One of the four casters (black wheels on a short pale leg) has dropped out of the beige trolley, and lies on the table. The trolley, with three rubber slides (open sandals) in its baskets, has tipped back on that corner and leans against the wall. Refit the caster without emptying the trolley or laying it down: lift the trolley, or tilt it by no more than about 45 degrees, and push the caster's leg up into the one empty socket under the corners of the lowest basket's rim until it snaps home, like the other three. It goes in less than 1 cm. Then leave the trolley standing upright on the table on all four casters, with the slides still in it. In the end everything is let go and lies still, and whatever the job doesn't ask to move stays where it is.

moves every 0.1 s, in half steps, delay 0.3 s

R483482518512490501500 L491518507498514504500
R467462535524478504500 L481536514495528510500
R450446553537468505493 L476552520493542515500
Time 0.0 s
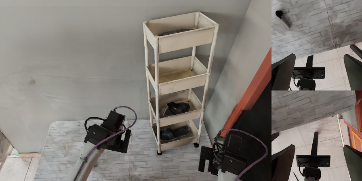C545 R589716347509589545597503475087 L482713372514586549597498476087

R438434566545462506492 L474550524495550512500
R448444551537470505495 L488530519501542506500
R444442551539470505500 L490528519501544506500
R441436556543468506500 L490532521501548508500
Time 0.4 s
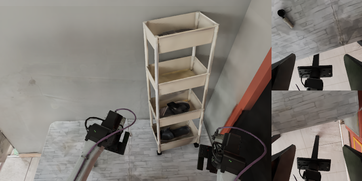C545 R586714350504586551598506482083 L478720374513589543594503467087

R448440547539472505500 L489528517501538506500
R440438550543470504493 L488536519499540508500
R435434554545468504493 L488540521497544508500
R440442546541470504495 L490538519497538508500
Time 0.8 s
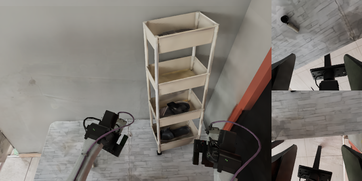C545 R579710358495578562599510496080 L475725376516591538586506450087

R436446550541470506495 L488540519495540509500
R433450556541470506500 L486542519495544509500
R436450550539472505500 L487538517497538506500
R433446554541470506500 L485542517495540509500
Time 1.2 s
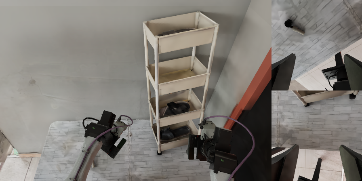C545 R572705365485568572599512509073 L472731378517593533576509436087

R431444556545470506500 L485544517495542509500
R432446550541472506500 L487540517495538507500
R426444553543472508493 L485544515493540507500
R425440557545472508493 L485544517495542509500
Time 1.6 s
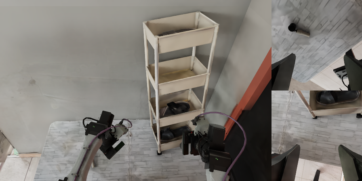C545 R564703373475559577597511523069 L469736381518594528564510424087

R429446555541472508495 L485542513495538507500
R425446557541472510495 L485544513493538509500
R423450563541470510500 L483544516493540509500
R423462565537472511500 L485542513493538507500
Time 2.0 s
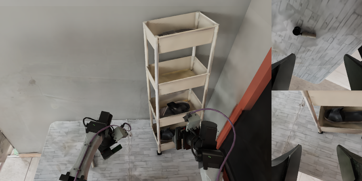C545 R555701381464547581593508536063 L466742383517596522550511414087

R422470569537470509500 L481546512491538509500
R420472569537472509500 L481544512491538509500
R420468567537470509500 L481544512491538509500
R440468548529478507500 L475552512491544511500
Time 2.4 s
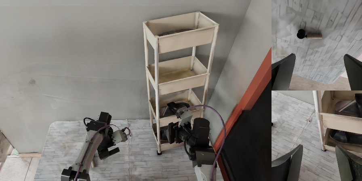C545 R545697390454533582588504548059 L463748386515597517534511407087

R462468525523484506500 L471558513489548513500
R479468508517490507500 L467564515489552515500
R482472502512492505500 L463564517489554517500
R482480500509492505500 L463560517490552519500
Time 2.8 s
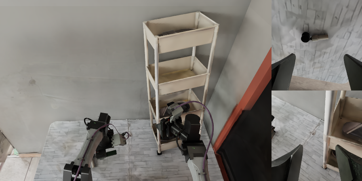C545 R536697399445523580582500557059 L460754389514598511517509402087

R484482499507492505500 L465552515491548517500
R486486497506494503500 L471546511491540515500
R490490499 L476532502493530511500
R494496499 L480528500493524511500
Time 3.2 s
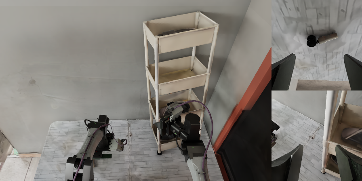C545 R536695400443519580581498558059 L456763393509599505493506400087

L482526498491522509500
L482528496491520509500
L479530494489518509500
L479528492489518509500
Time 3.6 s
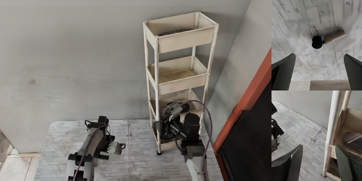C545 R534694400441516579580498560059 L454767395505600504478505403087

L481528492489516509500
L481526492489516509500
L485522489491512507500
L487516487490508505500
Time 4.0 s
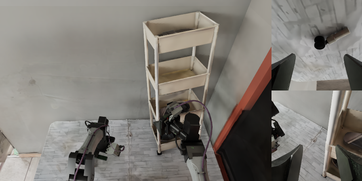C545 R534694400441516579580498560059 L453770396503600503471504404087

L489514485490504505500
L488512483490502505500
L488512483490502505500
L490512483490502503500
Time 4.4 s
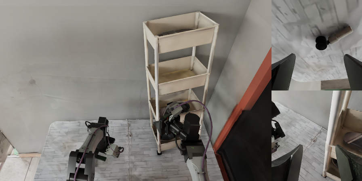C545 R534694400441516579580498560059 L452771397502600502467503406087

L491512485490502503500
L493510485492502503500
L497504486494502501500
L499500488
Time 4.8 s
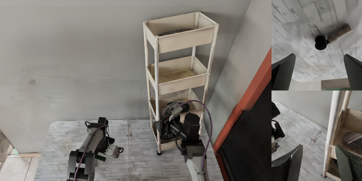C545 R534694400441516579580498560059 L451772397501600502466502406087

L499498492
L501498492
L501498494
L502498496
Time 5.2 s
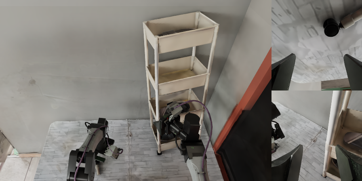C545 R534694400441516579580498560059 L450773396500600500465500406087

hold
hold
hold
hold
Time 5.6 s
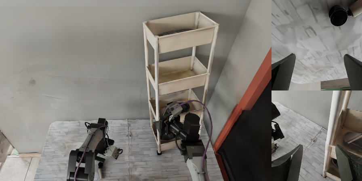C545 R534694400441516579580498560059 L450773395500600498465498406087

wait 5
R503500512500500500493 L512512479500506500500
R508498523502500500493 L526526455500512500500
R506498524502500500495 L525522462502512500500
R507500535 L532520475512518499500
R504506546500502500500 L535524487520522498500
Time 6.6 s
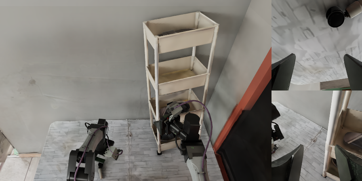C545 R534693400441516579580498560054 L450775392499600495465495406087

R504510544 L529522491518518498500
R500512546500502500493 L528534499518514498500
R498510548502502500493 L525546508520510496500
R498506542 L521538508518508496500
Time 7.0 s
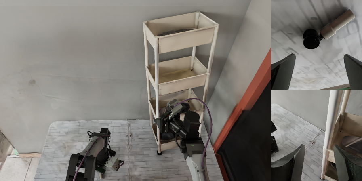C545 R534692403441515579580497560052 L453781381498600490458491410087

R492506545 L522516520518506496500
R486504547 L525498536520504496500
R481502552504500500493 L535494533518504496500
R479508552502500500493 L545494526514502497500
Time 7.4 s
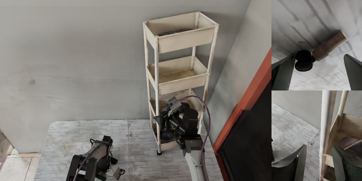C545 R534694407441516579580498560045 L455789376498599490454490412087

R486510541502502500495 L548494526514500499500
R493510531 L551494530512498499500
R498508522 L550494542512496497500
R500506522 L551494550512494497500
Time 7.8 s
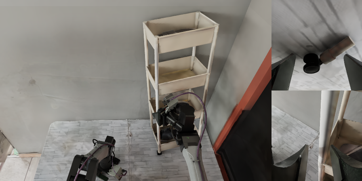C545 R531693411441515579580497560039 L459789377498600493451493413087

R498506520 L545498550510494497500
R498506520 L540498545508494497500
R498504518 L507500534508490499492
R497498514 L480500522506486499492
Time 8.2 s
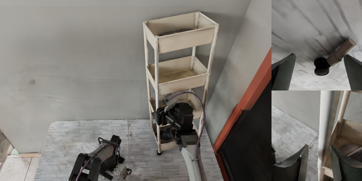C545 R530694412442516580580497560038 L465788380498600495450495413087

R499492506 L477500516506488499495
R498488502 L469502513506488499491
R500492500 L469502509506490499492
R500496498 L466502507506490497495
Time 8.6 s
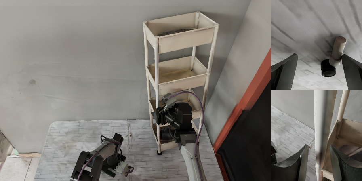C545 R530696415442516580581497559038 L466788383499600496452496412079

L471500509508492497500
L483496514510498497500
L489494515510500499495
L489496515510498499495
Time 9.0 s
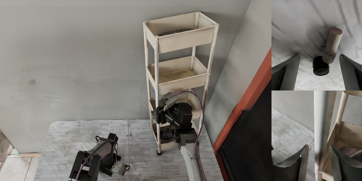C545 R530694415442515580580496559038 L460789382498600494459494409071

L485496513510498499500
L483496514510498499500
L481496512510496499500
L487496513510498499500
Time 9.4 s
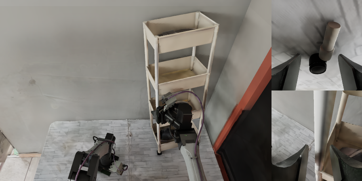C545 R530694415442515580581496559038 L457789382499600494460494409067

L493496515510500499500
L499496514510500499500
L499496516510500499500
L499496516510500499500
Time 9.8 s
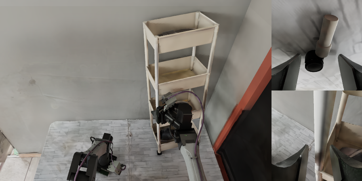C545 R530694415442515580581496559038 L455789382499600494461494408067

L499496516510500499500
L499496514508500499500
L501496514508500499500
L501496510
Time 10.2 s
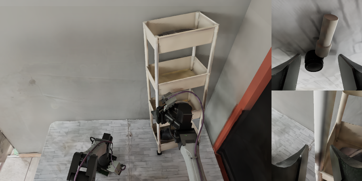C545 R530694415442515580581496559038 L455790382499600495461495408066

L501496506
hold
hold
hold
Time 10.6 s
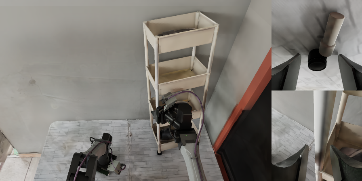C545 R530694415442515580581496559038 L455789384500600498462498408066

hold
R500502500498500500462 L500500498498514500460
R500500500498500500462 L500500498498526500460
R500500500500500500481 L500500498498524500460
R500500498500498498486 L500500498498516500471
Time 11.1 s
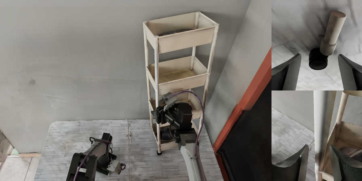C545 R530694415442515580581496559029 L455789384500600499461499408059

R504500496502498500486 L504470504499504490472
R505498491504498502486 L509442509500494482472
R507498491 L511436509500492482490
R509498487504498502490 L528428522499488470490
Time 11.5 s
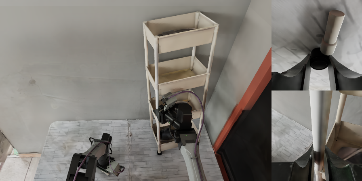C545 R530694415443515581581497558015 L455789384500600499452499412028

R511496483504498504490 L540434521494484460490
R516494480507500505490 L549438532492480451490
R520494478507500505490 L558444539491478447490
R517494482507498505490 L552470521486482457490
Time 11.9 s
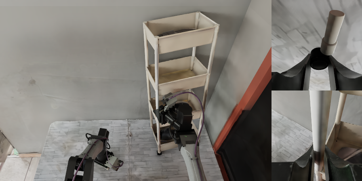C545 R531694415443513581581497558015 L455780389507600504456507411028

R517494484507498505490 L558484521482482457490
R519492484507500505490 L563488529482480455490
R519492484507500505490 L557486533484482459490
R521490486507500505490 L560484543486480457490
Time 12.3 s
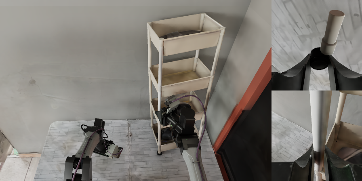C545 R533694412443510582582498557015 L460770397525596510465519408028

R523488486507502507490 L566484546486480455490
R523488488507502507490 L565488548486480457490
R527484492507504509490 L569490552486480457490
R530480495507506511490 L574492560488480455490
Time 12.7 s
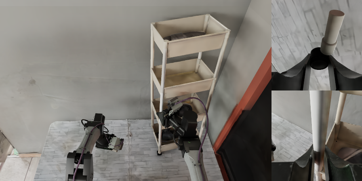C545 R534693410443507582582498557015 L466766405539591511474523406028

R530478497507508513490 L574492562490482455490
R532474503507510513490 L578492569492482455490
R533470509505512516490 L581492577496482454490
R533468511506512518490 L582490581498482454490
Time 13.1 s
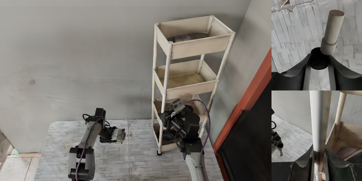C545 R536693409443504582582499557015 L473764413552584513486524404028

R533464515506516520490 L590494582498484452490
R536460519506518522490 L592494584498484452490
R536458523506518522490 L592494584500486452490
R536458525506520522490 L592494584500486452490
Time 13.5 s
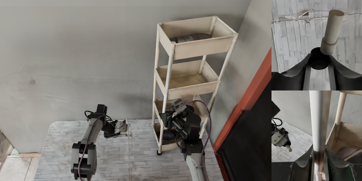C545 R537693409444503583583500556015 L480763422563576519500524403028

R539456529506520522490 L594492586502486450490
R539458529506520522490 L590492582502486454490
R539456531506522522490 L592494582504486451490
R539456533506522522490 L596492584506486449490
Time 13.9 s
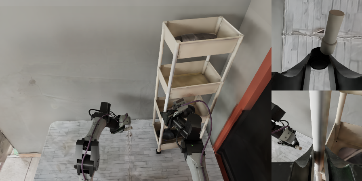C545 R539691410447501585585502553015 L489764433572565525513523404028

R539456531506522522490 L587492575506490453490
R539456531506522522490 L589502570504490451490
R539458529506522522490 L588510564504490449490
R534458525506520520490 L577512551502492456490
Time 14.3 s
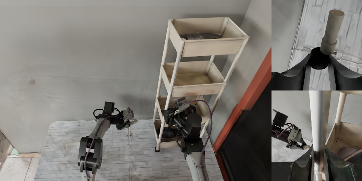C545 R540690412451498587587504549015 L498765444579551534527521406028

R534460523506518520490 L574516540502492458490
R532462523506518518490 L569512534502494460490
R532462521506516518490 L565512532505494461490
R530464519506516518490 L556514525505496467490
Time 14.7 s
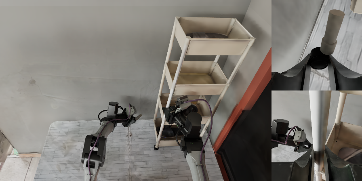C545 R542688414455497589589507545015 L508766453583535543540516410028

R528466518505514516490 L548518518503494472490
R528468516505512516490 L541518514504494474490
R525468514505512514490 L537518513504494476490
R523468514505512514490 L537522511504496478490
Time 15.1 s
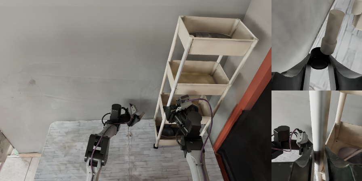C545 R543688415457496590590508543015 L513767457585523547545512412028

R523468514505510514490 L535524509502496480490
R521472510505510514490 L535526507502496480490
R516476505505506510490 L533524505502496482490
R508482501505502506490 L528524501501498486490
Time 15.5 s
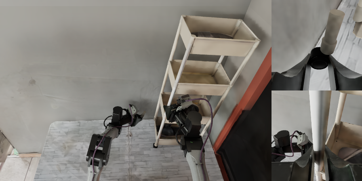C545 R544687416459495591591509541015 L516767458585515551550509414028

R500486500 L522522500501500490490
R494490499 L518520500501502492490
R492492499 L518522498501502494490
R492492497 L518524498501502494490
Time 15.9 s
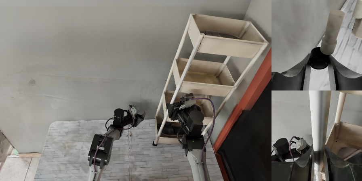C545 R547685418464493593592513537015 L519768459584510553552506415028

R492492497 L516522499
R492492497 L512510499
R492492499 L506494501
R494492499 L500488502
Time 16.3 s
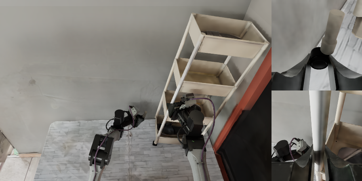C545 R547685418464493593592513537015 L520770459584509553553505415028

R496492498 L500490502
R496492498 L498494502
R496492498
R498492498
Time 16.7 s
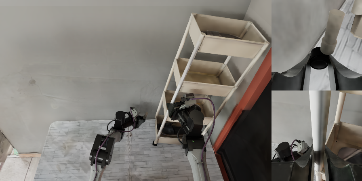C545 R547685418464493593592513537015 L521771459585507552552505415028

R498492498
R498494498
R498494498
R500494498
R500494500
R498494498
R498494498
R498496498
R500496500
R500496500
R500496500
R498496498
R498496498
hold
L517520507498500496490
L533544513497500494490
L538562523495500490490
L540578523491500489490
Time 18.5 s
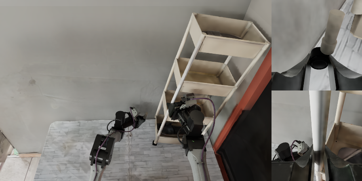C545 R547684418464492593592514537015 L521771459585507552552505415028

L535562507491500489490
L528530498497498486490
L529500489503498488490
L531490487505498490490
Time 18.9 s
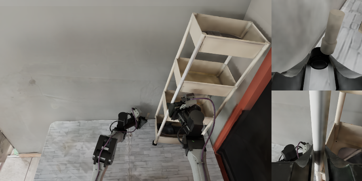C545 R547684418464492593592514537015 L526779462585506552552501415028

L532500481503500494490
L530506477
L520510482
L517506482
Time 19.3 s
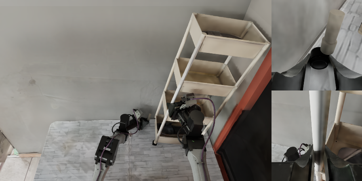C545 R547684418464492593592514537015 L529780462585504552552498415028

L517498484
L517498484
L520494482
L522488482504498496490
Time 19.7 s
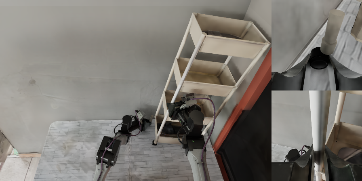C545 R547684418464492593592514537015 L532781460585504552552498415028

L520488482504498496490
L517482486506498495490
L511474491508500495490
L506472495508500495490
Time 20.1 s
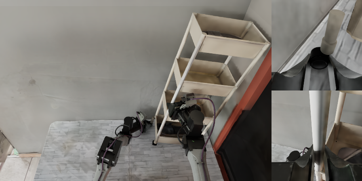C545 R547684418464492593592514537015 L534783458585505552552497415028

L504472496508500495490
L504472496508500495490
L504472496508500495490
L504474496506500495490
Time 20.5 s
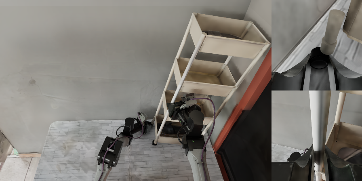C545 R547684418464492593592514537015 L535784457585506552552496415028

L506472497506500495490
L504472500506500495490
L504476502
L502486500
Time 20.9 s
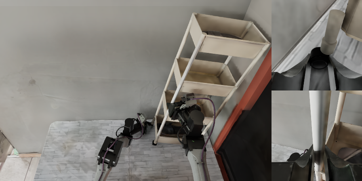C545 R547684418464492593592514537015 L535784457585505552552497415028

hold
L500508500
L500508500
L498508500
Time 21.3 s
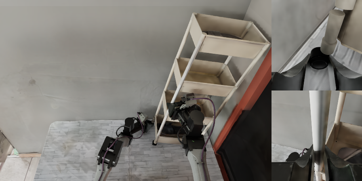C545 R547684418464492593592514537015 L536780457585501552552498415028

L498506500
L500506500
L500506500
L500506500
L500506500
L500506500
L502504498
L502502498
L504502496
L504500496
L505498493
L504494496
L504488496
L504482498
L502476498
L502474498
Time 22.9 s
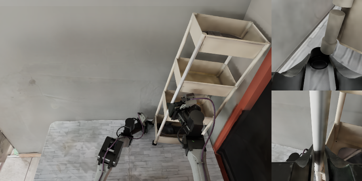C545 R547684418464492593592514537015 L537781456585502552552498415028

L502474498
L500472500
L500470502
L500466502
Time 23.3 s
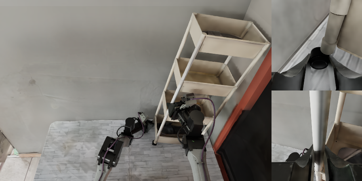C545 R547684418464492593592514537015 L537779456585501552552498415028

L500466504
L500466504
L500466504
L500466504
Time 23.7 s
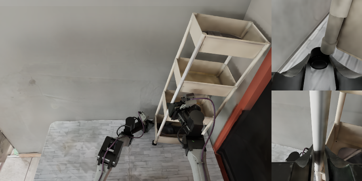C545 R547684418464492593592514537015 L537778456585503552552497415028

L500466504
L500466504
L500468504506500499490
L500468504508500497490
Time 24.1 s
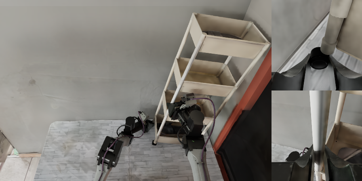C545 R547684418464492593592514537015 L537778456585504552552496415028

L500470504508500497490
L500472504510500497490
L500474504510500497490
L500476504508500497490
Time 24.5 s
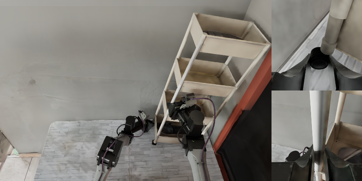C545 R547684418464492593592514537015 L537778456585506552552495415028

L500478504508500497490
L500484502508500497490
L500486502506500497490
L500486502506500497490
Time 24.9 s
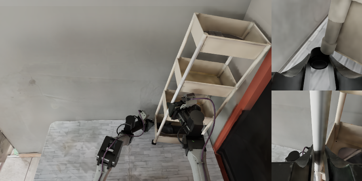C545 R548684418464491593592514536015 L537776456585505553553495415028

L500486502506500497490
L500486502506500497490
L502486502506500497490
L502486502506500497490
L502488502
L502488502
L502488502
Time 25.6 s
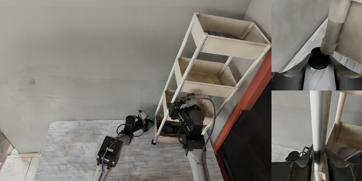C545 R548684418464491593592514537015 L537776456585504553553496415028

R500504500 L502490502
R500504500 L502490502
R500504500 L502490500
R500504500 L502490500
R500504500 L502492500
R500504500 L502492500
R500504500 L502492500
R500504500 L504492500
R500506500 L504492500
R500504500 L504492500
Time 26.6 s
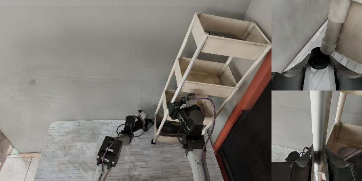C545 R547683418464491593592514537015 L536776457584504554554496416028

R500506500 L504492500
R500504500 L504492500
R500506500 L504494500
R500502500 L504498500
L502502498
L502502498
L502506498
L504506498502502500514
L504508498500502500512
L504508498500502500511
L502518498
L498524500492498503500
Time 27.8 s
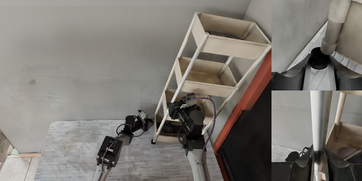C545 R547683418464491593592514537015 L536775457584502554554498416034

R500496500 L498526500492498503500
R500496500 L475522486492498503500
R500496500 L451520470492498503500
R484502501500500500490 L430512458492498503505
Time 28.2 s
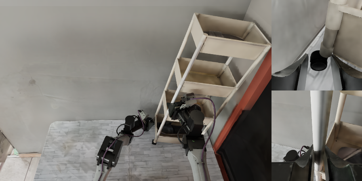C545 R548684418464492593592513537015 L537773456585500552552500415040

R470506505502502496490 L421508451488498505505
R463508509502506496490 L412530454479498508506
R461510512504508496490 L410578454465498513500
R479502514504512502490 L435624466455498514500
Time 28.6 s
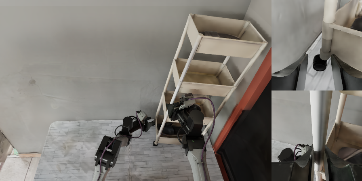C545 R546686417461495592591510539015 L534763452586492551552506415043

R501494516507514505490 L462650475449500515500
R516486519507516511490 L480658482449500515500
R522482518507516513490 L482658483447498515500
R522482518507516513490 L483660485447498515500
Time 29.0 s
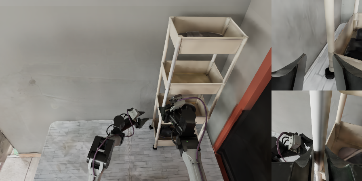C545 R537690416456500590590504543015 L523749448585484551553513416047

R522482518507516513490 L483658487447498515500
R522482518507516513490 L487646489451498514500
R510490517509514509490 L474616484455498514500
R497498516506512503490 L464590479457498512500
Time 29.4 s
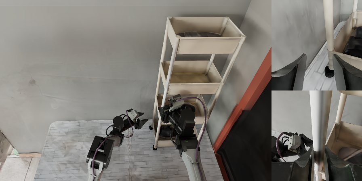C545 R537690416456501590590504544015 L523751447585486550552512416047

R485506513506508499490 L458560478465498511500
R473514508504502496490 L471530485475500508500
R468520507501500492490 L487506489482500506500
R474518506501500492490 L497496492486502503500
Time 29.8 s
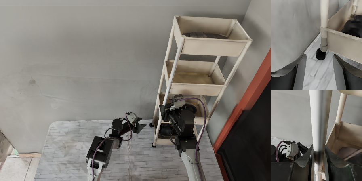C545 R538689418462497593592506538015 L519761445585494552552504415047

R476518506501498492490 L499500492486502503500
R478518504501498494490 L499506492484502503500
R480518504501498494490 L499506492484500503500
R482516504 L499508494486500503500
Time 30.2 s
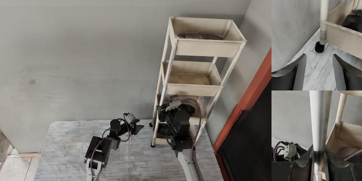C545 R535691419464498593593503536015 L517763444585497553553502415047

R482516506500498496490 L500512496486500503500
R482516506500498496490 L500520496486500503500
R482514506 L500522498488500503500
R484514505 L500514498494500503500
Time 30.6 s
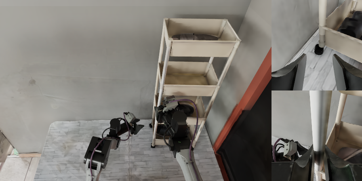C545 R532692418463499593593500537015 L517761443585498553553501415047

R486514503 L500506500
R488514503
R488514503
R490514503
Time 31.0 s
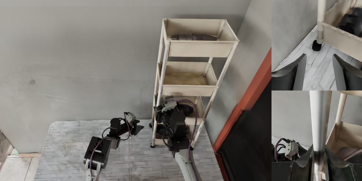C545 R532693419464499593593500536015 L517764443585502553553497415047

R490514503
R492512503
R492512503
R494512501
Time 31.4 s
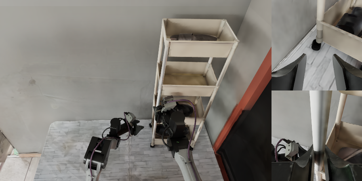C545 R531693419464499593593500536015 L517764443585502553553497415047

R494512501
R496512500
R498512500
R498512498
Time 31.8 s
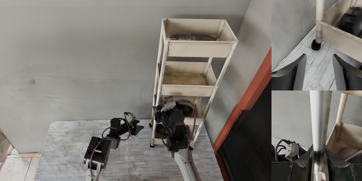C545 R531693419464498593593500536015 L517764443585502553553497415047

R498512498
R498512498
R498512498
R498512498
R498512498
R498510500
R498510500
R500510500
R500510500
R500510500
R500510500
R500510500
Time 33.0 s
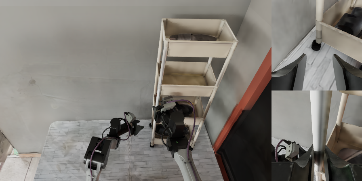C545 R530693419464498593593499536015 L517764443585502553553498415047

R500510500498500496526
R500510500498500496526
R502510500496502500521
R510510503491508509500
R516510505491510511500
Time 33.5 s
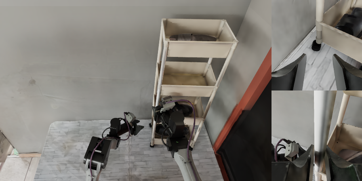C545 R529693419461497592592495539028 L517763443585502553553498415047

R516510505491510511500
R514510503491508509500
R524504476493508507500
R534498449494506505500
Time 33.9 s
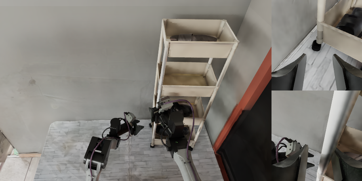C545 R528693419459497591591493541040 L517763443585502553553498415047

R529496445496504502500
R534470433
R536458433
R536468433
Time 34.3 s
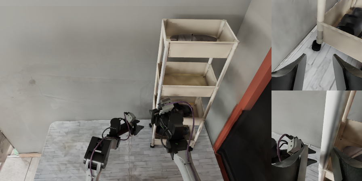C545 R529696416461501592592498539040 L517763443585502553553498415047

R526478450
R520486456498500500506
R517496460496498498506
R518500458
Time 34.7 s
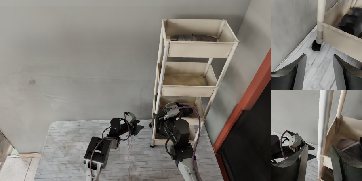C545 R534691408463498593593498537040 L517763443585502553553498415047

R518494458
R515490461
R513490463
R511492463
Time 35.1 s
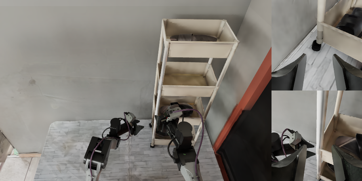C545 R536691405464499593593498536045 L517763443585502553553498415047

R511496465
R511496467
R510496473
R506496477
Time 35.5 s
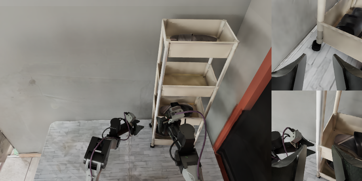C545 R537690402464498593593498536045 L517763443585502553553498415047

R504498480
R504498482
R504498482
R504496482
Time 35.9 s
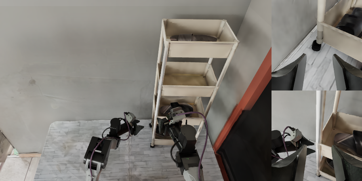C545 R538690400464498593593498536045 L517763443585502553553498415047

R505496484
R503496488
R502500496
R500504500
R500506502
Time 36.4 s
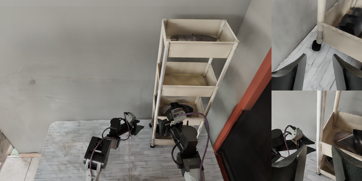C545 R538689398463499593593498537045 L517763443585502553553498415047

R500504502
R502502502
R500500502
hold
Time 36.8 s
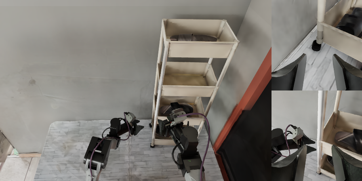C545 R538689398462499593593498538045 L517763443585502553553498415047

hold
hold
hold
hold
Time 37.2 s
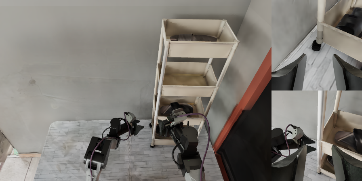C545 R538689398462499593593498538045 L517763443585502553553498415047

hold
hold
hold
hold
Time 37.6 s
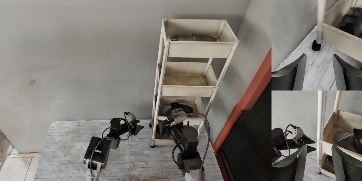C545 R538689398462499593593498538045 L517763443585502553553498415047

hold
hold
hold
hold
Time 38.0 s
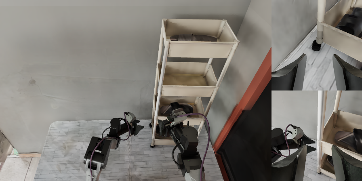C545 R538689398462499593593498538045 L517763443585502553553498415047

done
